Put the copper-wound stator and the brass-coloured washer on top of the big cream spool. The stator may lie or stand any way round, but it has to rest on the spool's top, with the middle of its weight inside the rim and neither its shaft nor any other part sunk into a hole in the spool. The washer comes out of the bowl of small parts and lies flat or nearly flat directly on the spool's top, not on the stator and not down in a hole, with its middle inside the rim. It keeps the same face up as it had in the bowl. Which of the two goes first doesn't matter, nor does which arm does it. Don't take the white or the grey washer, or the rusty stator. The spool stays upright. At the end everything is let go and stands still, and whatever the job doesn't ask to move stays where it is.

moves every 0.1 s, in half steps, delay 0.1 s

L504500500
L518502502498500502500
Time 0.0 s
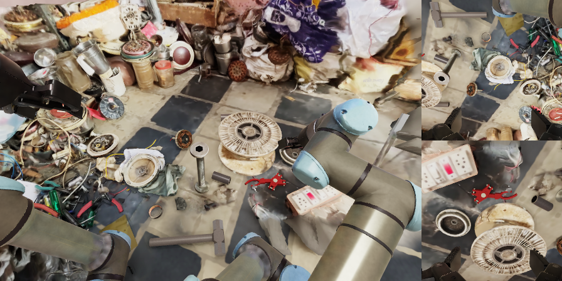C548 R568641368497587548400499494088 L423566330496588547400497496088

L538506505495498506500
L559512513493496509500
L576520525491496511500
L590532544487496513500
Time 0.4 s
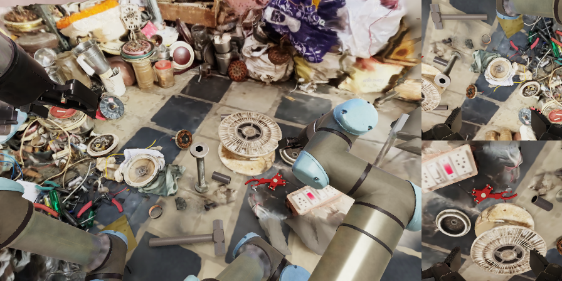C548 R568641368497587548400499494088 L430567332492589544400493495088

L598546569483496513500
L600560599481496512500
L591578631481496512500
L574598663479496510500
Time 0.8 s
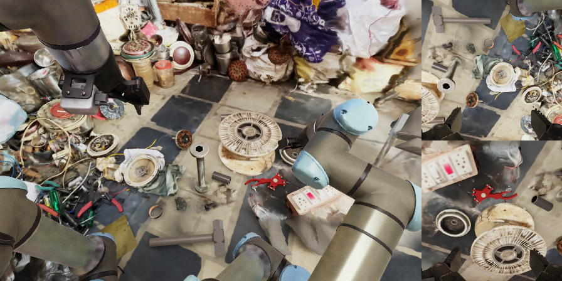C548 R568641368497587548400499494088 L448576346484593534401485494088

L549622697477496508500
L512642724476496504500
L470664744476496500500
L421682752476496496500
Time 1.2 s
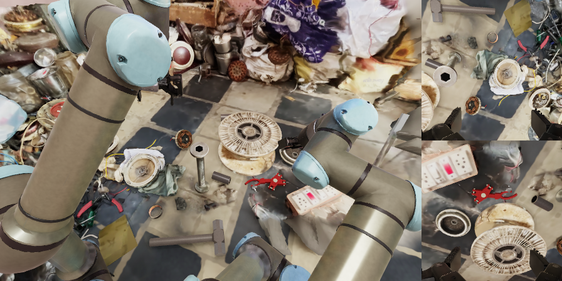C548 R568641368497587548400499494088 L455599383479596520402480494088

L436620659486498497500
L406630654486498497500
L362658671487500493500
L373640647488498495500
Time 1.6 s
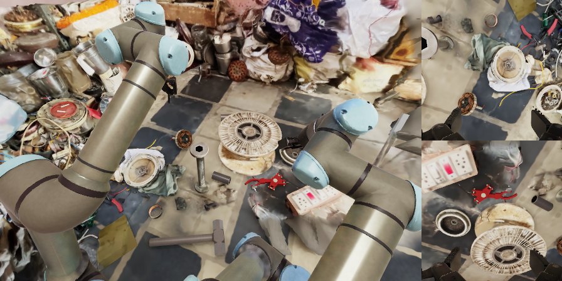C548 R568641368497587548400499494088 L436630423482598508402482494088

L352644625491500493500
L314666624491498491500
L332646606491498491500
L326642579495498492500
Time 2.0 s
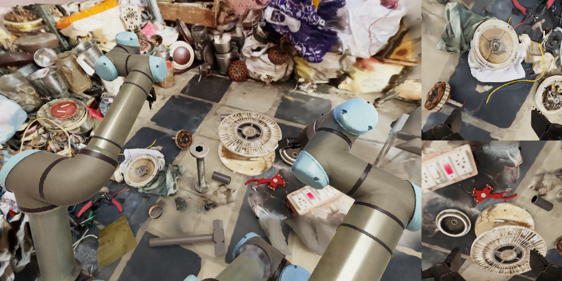C548 R568641368497587548400499494088 L404659446487599502401487494088

L297662568495500490500
L318640556497500492500
L330630533497500492500
L316638518499500492500
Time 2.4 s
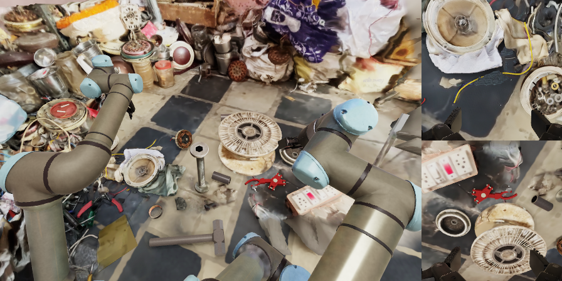C548 R568641368497587548400499494088 L377680454492600500400492495088

L338620512499500492500
L360606498499500492500
L360604490501500492500
L331624483501498492500
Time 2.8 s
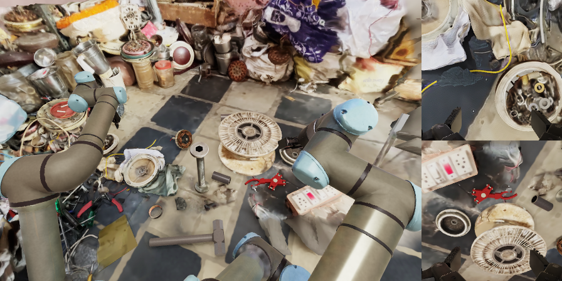C548 R568641368497587548400499494088 L344705456498600499400498494088

L379592481
L427558486
L468524493
L492508497
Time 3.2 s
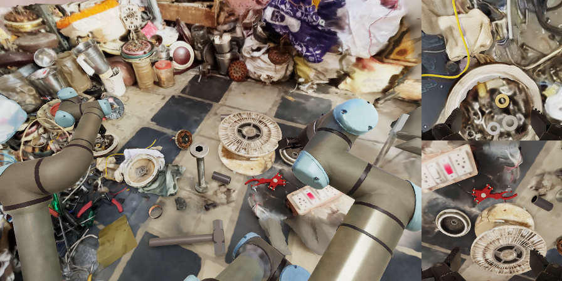C548 R568641368497587548400499494088 L328717453499600499400499494088

hold
hold
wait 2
L496512500500500498476
L492524501500500498476
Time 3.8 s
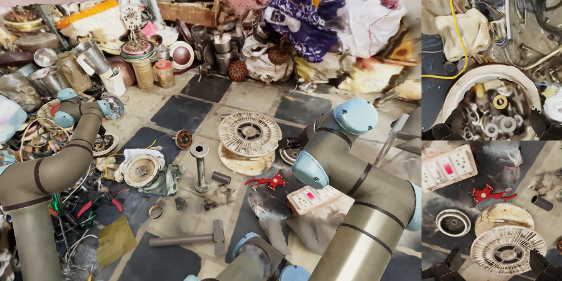C548 R568641368497587548400499494088 L327717453499600499400499494087

L492522499500500500476
L494520499500500500467
L494520499500500500475
L492520501500500500477
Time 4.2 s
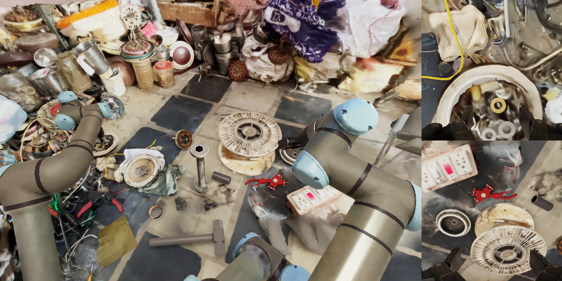C548 R568641368497587548400499494088 L326721453500600500400500494047

L494522499500500500489
L498520500
L500516500
L500514500
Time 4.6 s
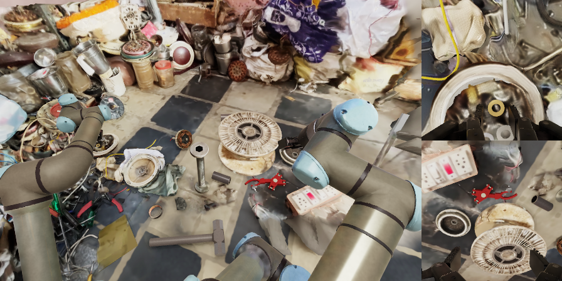C548 R568641368497587548400499494088 L325725453500600500400500494036

L500512500
L500512500
L500510500
L500506500500500500464
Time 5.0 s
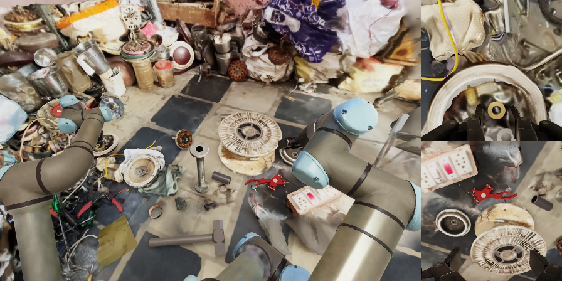C548 R568641368497587548400499494088 L325727453500600500400500494036

L500504500500500500464
L500502500500500500466
L500502498500500500480
hold
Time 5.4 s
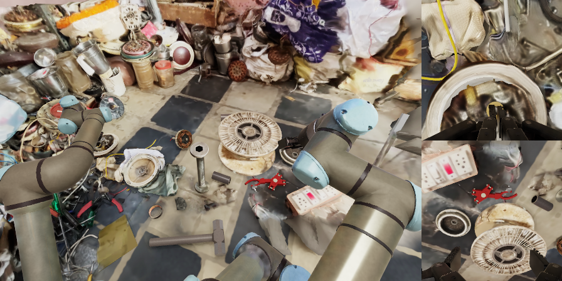C548 R568641368497587548400499494088 L325727453500600500400500494000

hold
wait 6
L502490498
L502478498
L500466500
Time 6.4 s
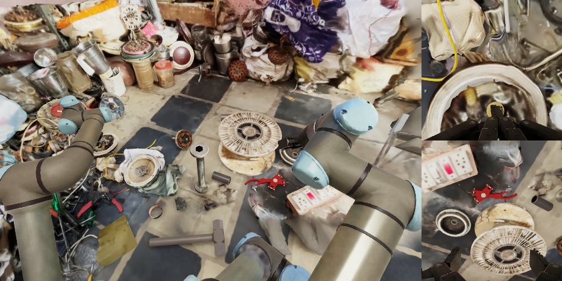C548 R568641368497587548400499494088 L325726452500600499400500494000

L500462504
L500476502
L500488502
L500494502
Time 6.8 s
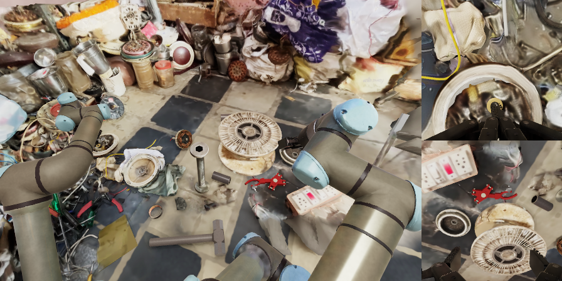C548 R568641368497587548400499494088 L325723453500600500400500494000

L500494502
L500496500
L500496500
L500496500
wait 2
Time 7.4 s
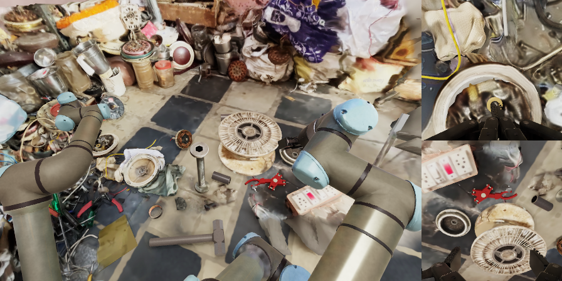C548 R568641368497587548400499494088 L325722453500600500400500494000

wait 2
L502504498500500500536
L502508496500500500536
L502514498500500500535
L500518500500500500522
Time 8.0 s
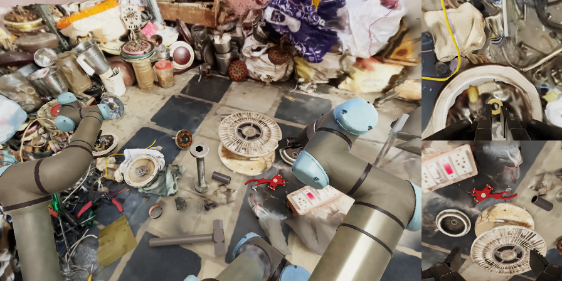C548 R568641368497587548400499494088 L325723452500600500400500494020

L500514502500500500511
L502520500
L502520500
L500518500
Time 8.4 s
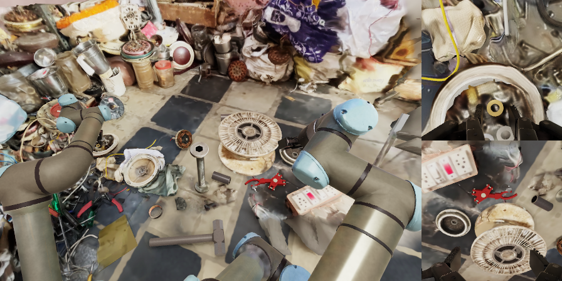C548 R568641368497587548400499494088 L325725452500600500400500494037

L500516500
L502514500
L502516500
L502514500
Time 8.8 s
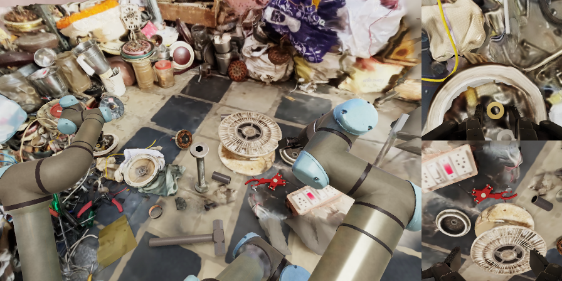C548 R568641368497587548400499494088 L325727452500600500400500494037

L500512500498500500464
L500508500498500500464
L502506500500500500465
L502506498500500500478
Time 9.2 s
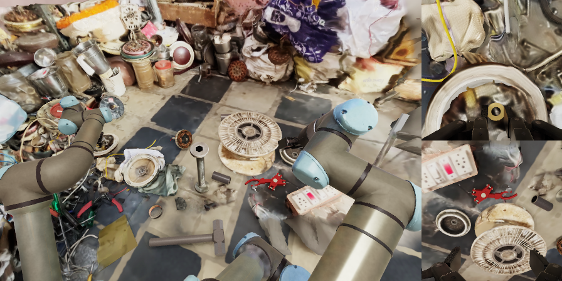C548 R568641368497587548400499494088 L325727453500600500400500494023

L502506498500500500478
L502506498498500500478
L502506498
L502506498
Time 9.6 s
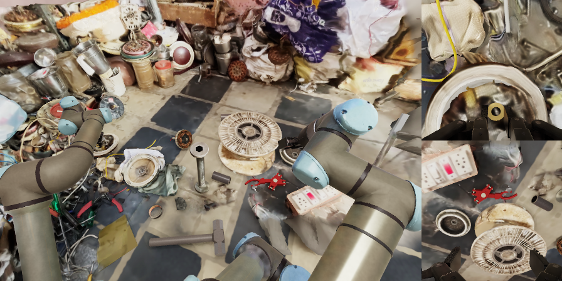C548 R568641368497587548400499494088 L325727452500600500400500494023

L502506500
L502506500
L502494500
L502482500
L500472500
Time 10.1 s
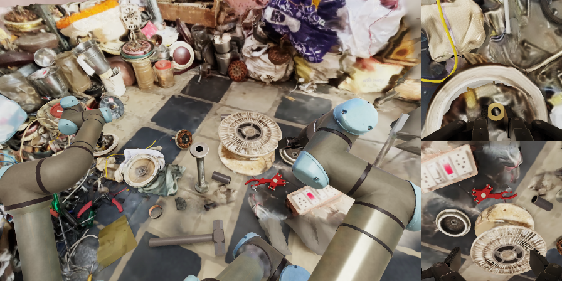C548 R568641368497587548400499494088 L325727452500600500400500494023

L500468502
L500476502
L500488502
L500494500
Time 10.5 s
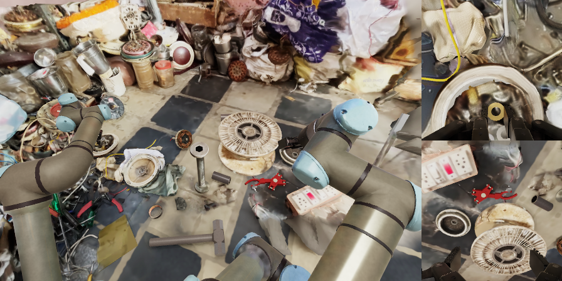C548 R568641368497587548400499494088 L325723452500600499400500494023

L500494500
L500496500
hold
hold
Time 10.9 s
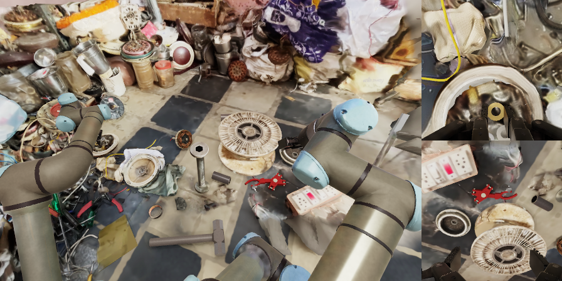C548 R568641368497587548400499494088 L325723452500600500400500494023

hold
L517496510500504500490
L569486534502512500490
L645472567504522500490
L727458590504532500490
L794444598506542501490
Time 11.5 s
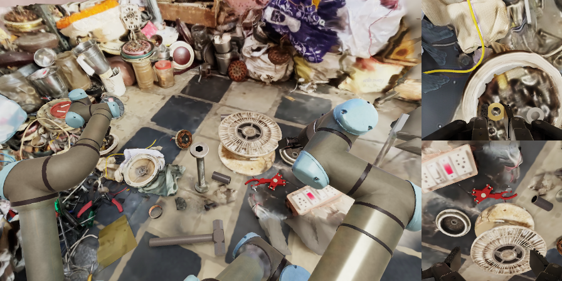C548 R568641368497587548400499494088 L348719462500600501400500506023

L705462560504528500490
L737460549504532500490
L800446537506540499490
L766454532506536499490
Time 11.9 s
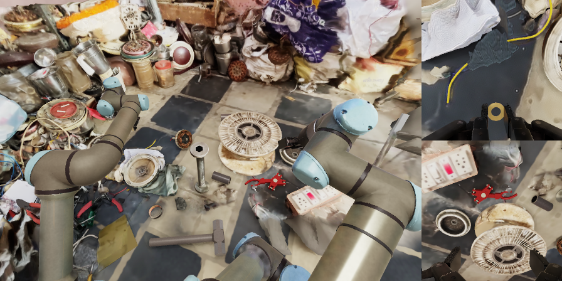C548 R568641368497587548400499494088 L388711473500600504403499525023

L771456502504536498490
L815442478506542499490
L777450476506538499490
L757458453504534498490
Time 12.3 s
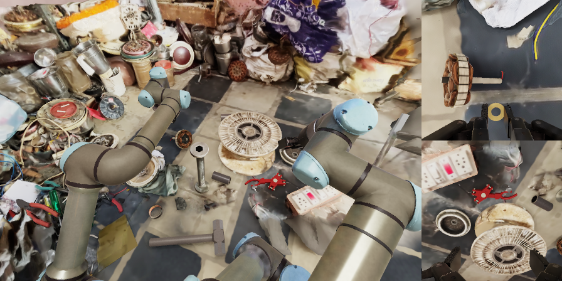C548 R568641368497587548400499494088 L445701473503600508413499549023

L773448428504538498490
L741458435504532498490
L699468427504528498490
L686468420504526498490
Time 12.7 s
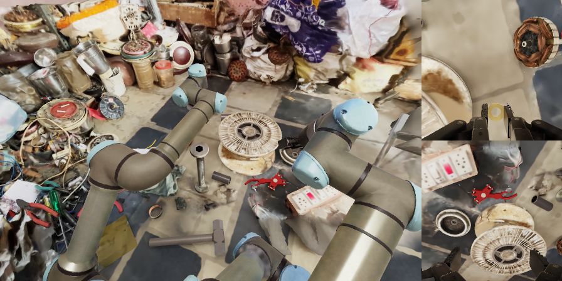C548 R568641368497587548400499494088 L490693462506599510425498566023

L712458400504532498490
L624474435502518498490
L553488471500508498490
L513496493
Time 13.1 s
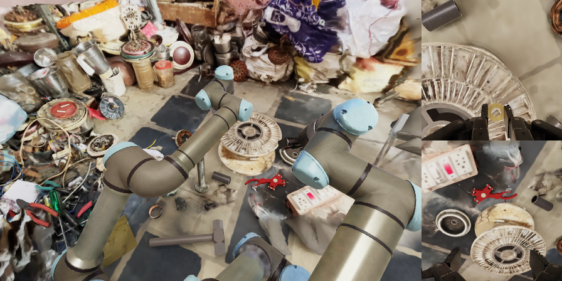C548 R568641368497587548400499494088 L519688448509599511436497577023

hold
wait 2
L500512502
L498522502
L498530502
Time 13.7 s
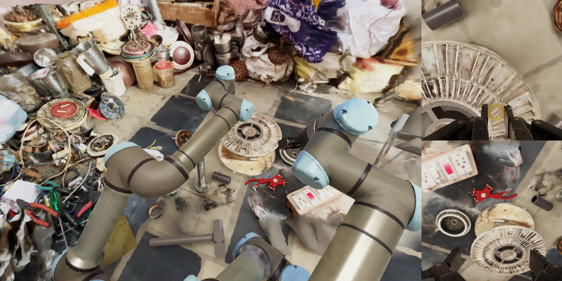C548 R568641368497587548400499494088 L519688448509599511436498577023

L498528500
L500522502
L500516502
L500512502
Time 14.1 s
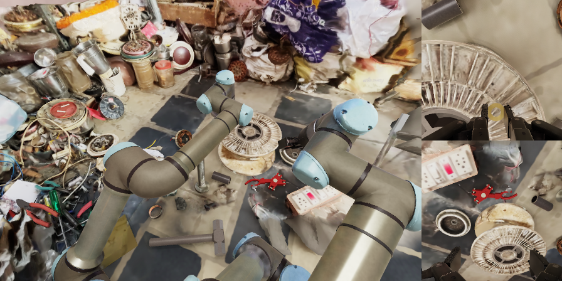C548 R568641368497587548400499494088 L519693448509599510436498577023

L498514500
L498512500
L498510500
L500502502500500500516
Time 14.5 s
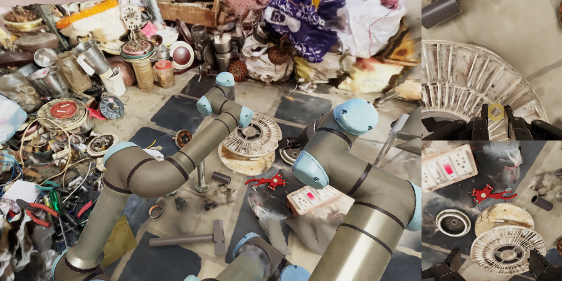C548 R568641368497587548400499494088 L519695448509599510436498577023

L500502502500500500516
L500500502500500500516
L498506500500500502509
L498504500
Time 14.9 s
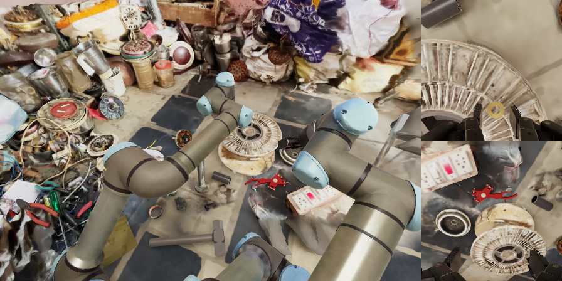C548 R568641368497587548400499494088 L519695448509599511436498577039

L498504500
hold
hold
hold
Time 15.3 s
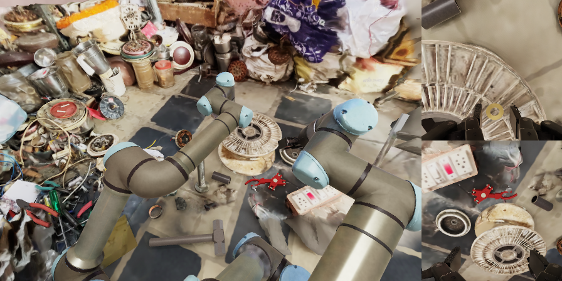C548 R568641368497587548400499494088 L518695448508599511436497577039

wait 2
L500490500500500500510
L500480500500500500510
L500472500500500500540
L500470500500500500540
L500468500500500500539
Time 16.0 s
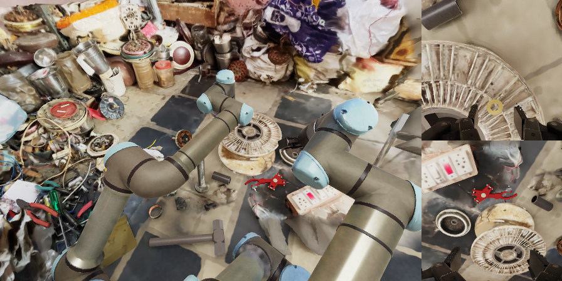C548 R568641368497587548400499494088 L518691448508599510436497577061

L500480500500500500527
L500492500500500500515
hold
hold
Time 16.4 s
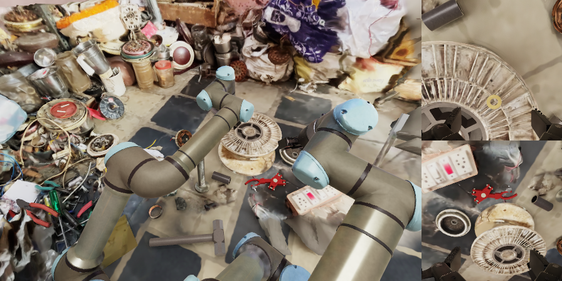C548 R568641368497587548400499494088 L519688448508599511436497577088

hold
L479506510496498498500
L421518531487494493500
L340532560475488486500
L270538576466482477500
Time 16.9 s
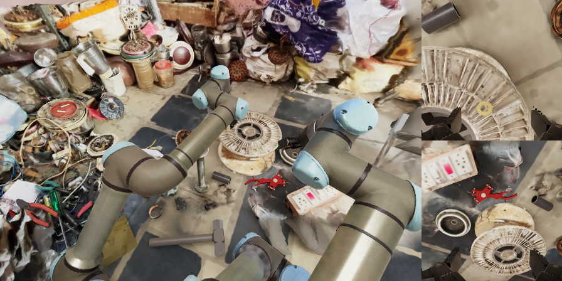C548 R568641368497587548400499494088 L506691453512599503433506574088

L230536576463476469500
L219528563465472463500
L237518547473472461500
L282508531481476466500
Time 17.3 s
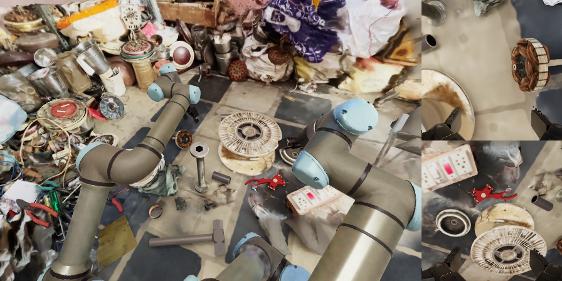C548 R568641368497587548400499494088 L462697464531594487428533561088

L356502517490484475500
L435500508495492488500
L482500500
hold
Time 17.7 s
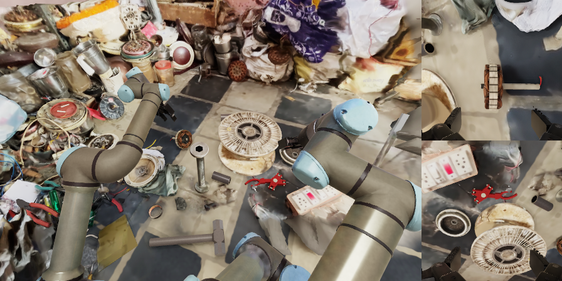C548 R568641368497587548400499494088 L439697467545588484428547551088

hold
hold
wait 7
L510518499
L531556495
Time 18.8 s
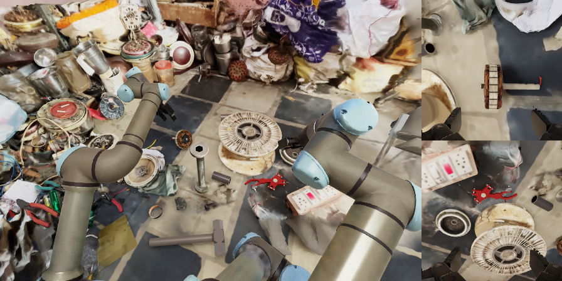C548 R568641368497587548400499494088 L438698467546588484428547551088

L547588486
L546580482
L525542488
L508510497
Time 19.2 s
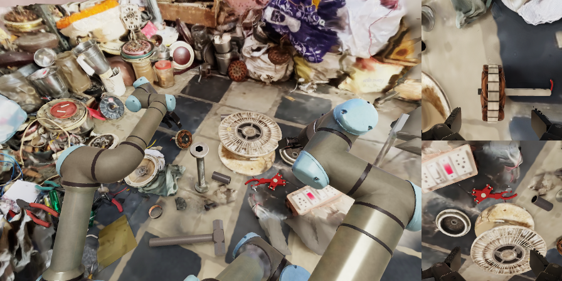C548 R568641368497587548400499494088 L445711465546588484428547551088

hold
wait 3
L507510495500500502494
L511522491500500502494
L513528487500500500495
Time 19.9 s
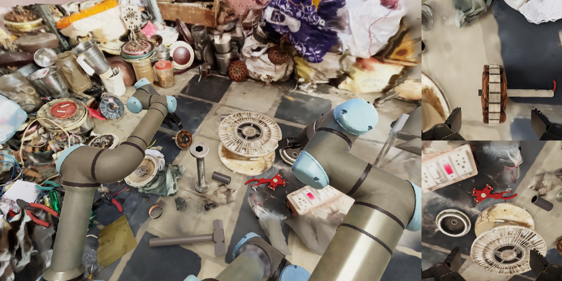C548 R568641368497587548400499494088 L446713464545588484427546551082

L513526489
L511520489
L513522493500500500478
L512524495500500500478
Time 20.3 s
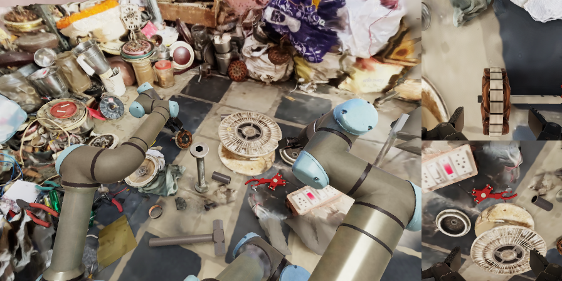C548 R568641368497587548400499494088 L448717462545588484428547551082

L514526495500500500479
L512528495500500500494
L512524495
L510522497
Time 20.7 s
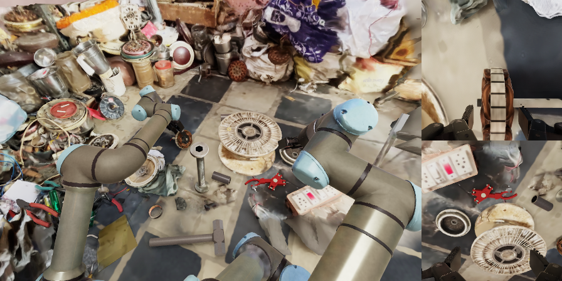C548 R568641368497587548400499494088 L450721462545588485428546551060

L510522495500500502490
L508520497500500500490
L508518497500500500491
L504508498500500500493
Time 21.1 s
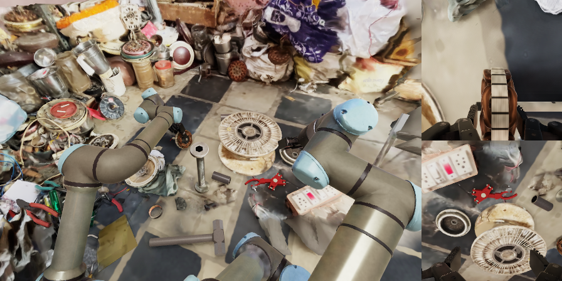C548 R568641368497587548400499494088 L452724461545588485428546551050

L500506498500500502493
L500502500498500502486
L500500500498500500493
L500498500500500500482
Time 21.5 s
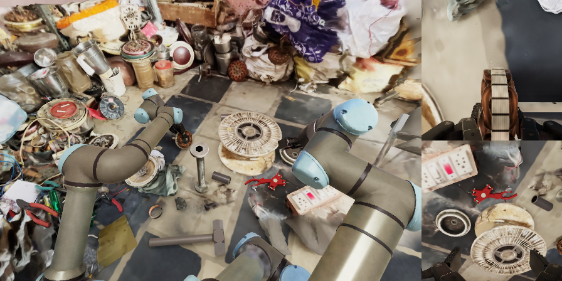C548 R568641368497587548400499494088 L452724461545588485427546551039

L500500498500500500486
L500498498500500500461
L500496500500500500461
L500484500500500500461
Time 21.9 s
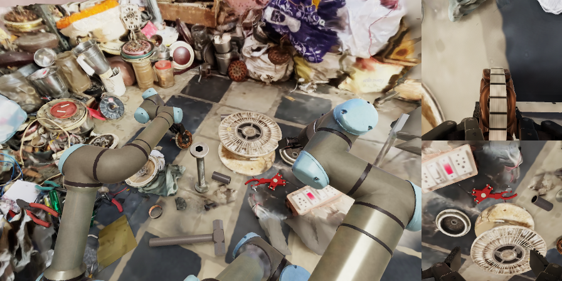C548 R568641368497587548400499494088 L452724461545588485427546551039

L500472500
L502462502
L502470504
L502482502
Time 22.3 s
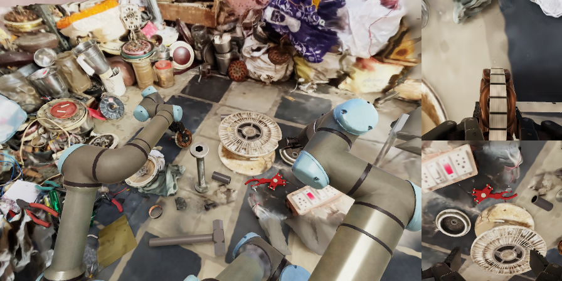C548 R568641368497587548400499494088 L452720461545588484427546551039

L502492502
L502492502
L502494502
L500494500
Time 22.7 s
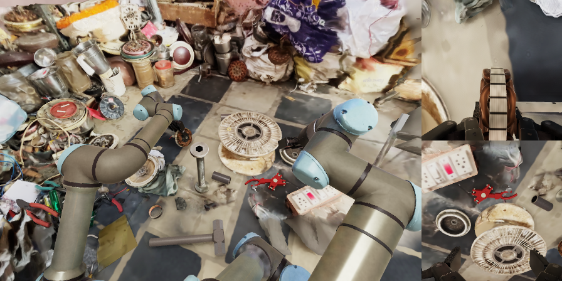C548 R568641368497587548400499494088 L452719461545588484427546551039

L500494500
L500496500
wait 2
L547442488
L643316452
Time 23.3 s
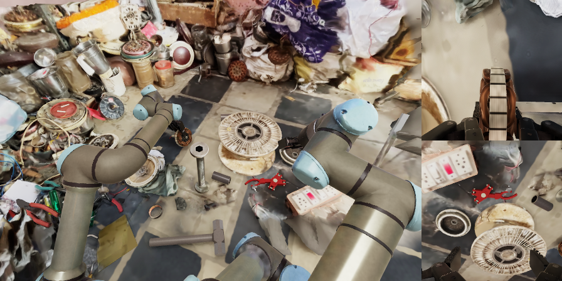C548 R568641368497587548400499494088 L453718461545588484427546551039

L632328456
L662278422
L620328420
L606352431
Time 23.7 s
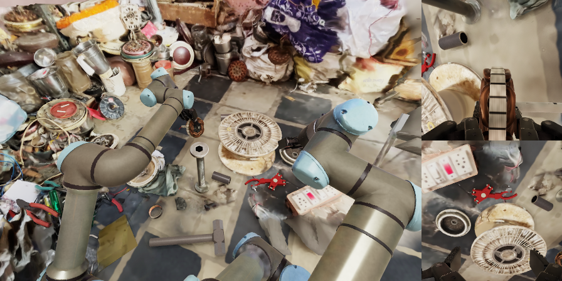C548 R568641368497587548400499494088 L483678447545588484428546551040

L524460480
L496506502
L498506502
L498504502
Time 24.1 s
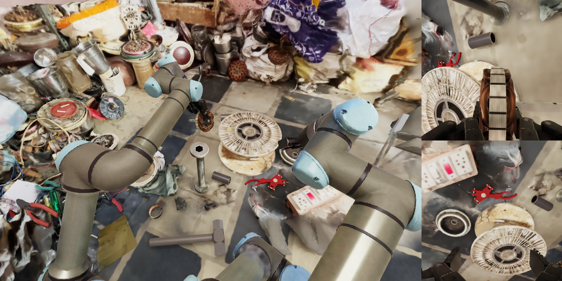C548 R568641368497587548400499494088 L486673445545588485427546551040

hold
hold
hold
L531500491
L610502462
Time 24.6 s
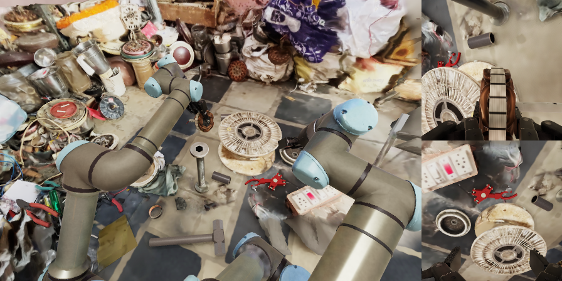C548 R568641368497587548400499494088 L487673445545588485427546551040

L704504420
L755498382
L738496373
L667494400
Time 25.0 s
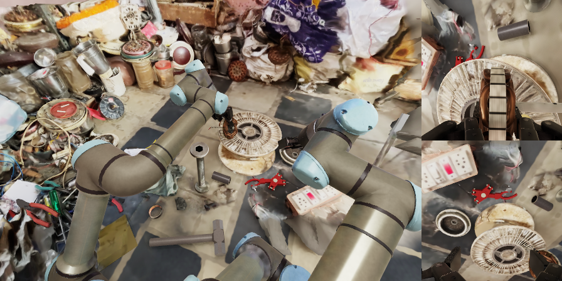C548 R568641368497587548400499494088 L521674430545588484427546551040

L579494449
L519494488
L500496500
L500496500
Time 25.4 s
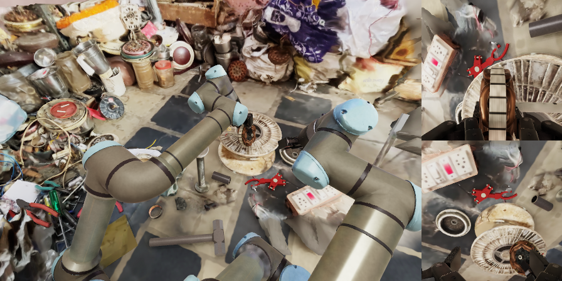C548 R568641368497587548400499494088 L537674421545588484427546551040

L500496500
L500496500
L500496500
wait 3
L498506498
L498514498
L496518498
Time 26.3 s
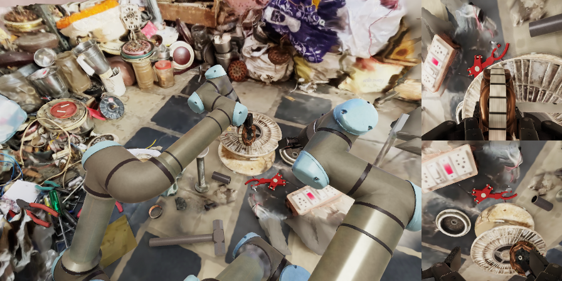C548 R568641368497587548400499494088 L536675420545588485427546551040

L498516498
L496514498
L498514498
L500512500
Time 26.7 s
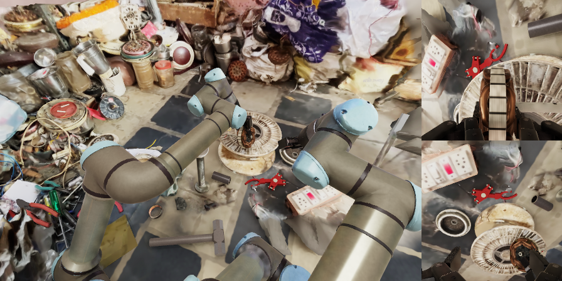C548 R568641368497587548400499494088 L536678420545588485427546551040

L500508500
L500506500
L500510500
L500506500500500500523
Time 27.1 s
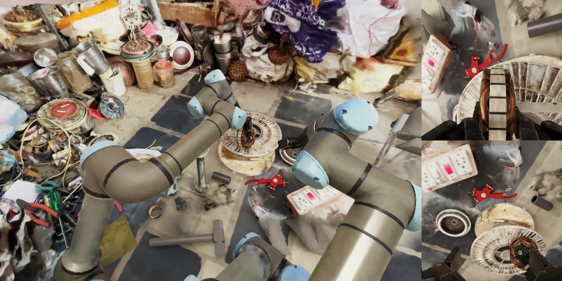C548 R568641368497587548400499494088 L536679420545588485427546551040

L500506500500500500523
L500506500500500500523
L500508500500500502516
L498508498498500502505
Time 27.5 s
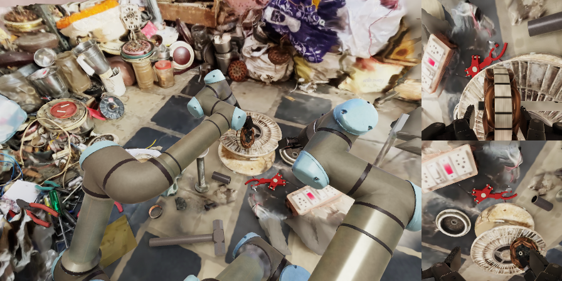C548 R568641368497587548400499494088 L536678420546588485428546551062

L498508498
L502506498
L500504502
hold
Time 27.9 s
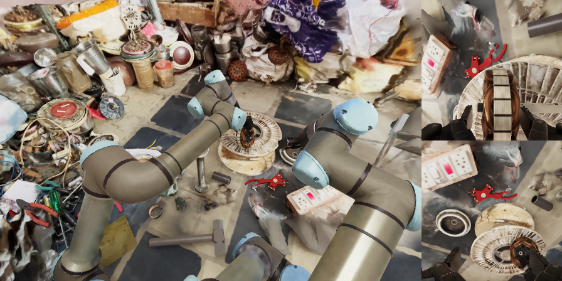C548 R568641368497587548400499494088 L536679420545588485427546551063

hold
hold
hold
L494490501500500500518
L490480503500500500518
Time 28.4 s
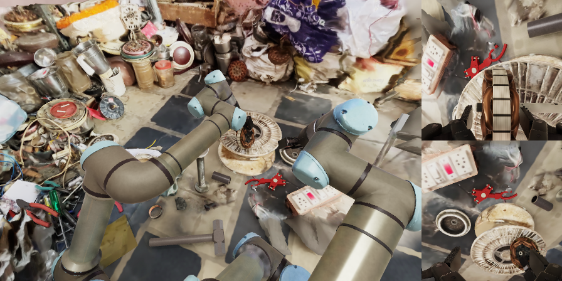C548 R568641368497587548400499494088 L536679420545588484427546551063

L488474505500500500517
L492478503
L498488500
L500494498
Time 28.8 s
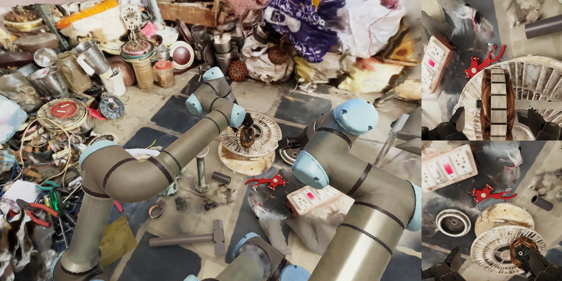C548 R568641368497587548400499494088 L534676421545588484427546551081

L500494498
L500496498
L500496498
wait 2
L493480505
L474436518
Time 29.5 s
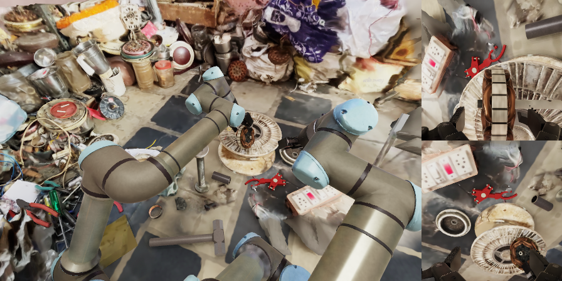C548 R568641368497587548400499494088 L534675421545588484427546551081

L447384529
L427360532
L424368521
L441408511
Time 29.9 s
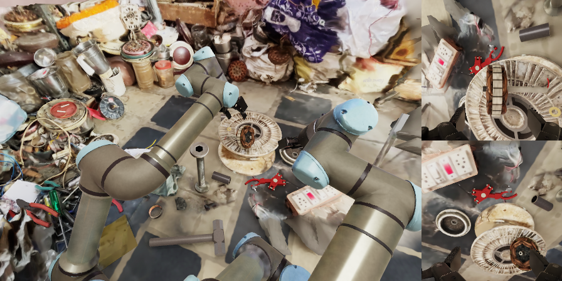C548 R568641368497587548400499494088 L523651425545588485427546551081

L472460504
L492494501
L500504500
L500504500
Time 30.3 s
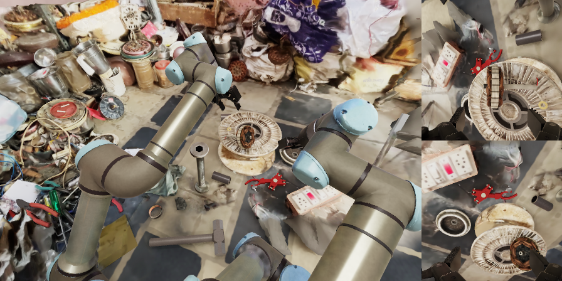C548 R568641368497587548400499494088 L519646426545588485427546551081

hold
hold
hold
hold
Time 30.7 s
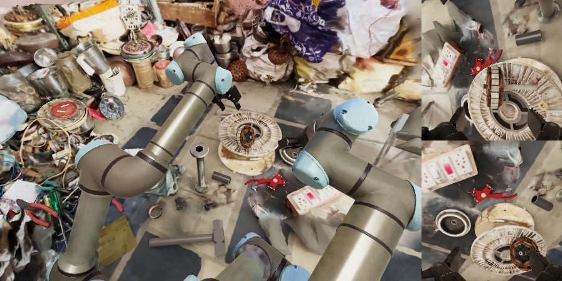C548 R568641368497587548400499494088 L519646426545588485427546551081

hold
hold
hold
hold
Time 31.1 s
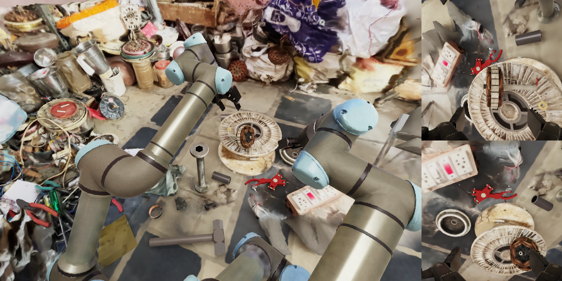C548 R568641368497587548400499494088 L519646426545588484427546551081

hold
hold
hold
hold
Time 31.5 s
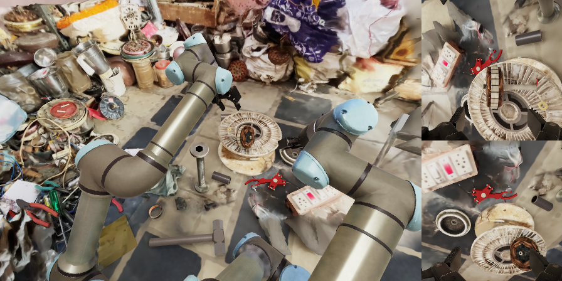C548 R568641368497587548400499494088 L519646426545588484427546551081

done
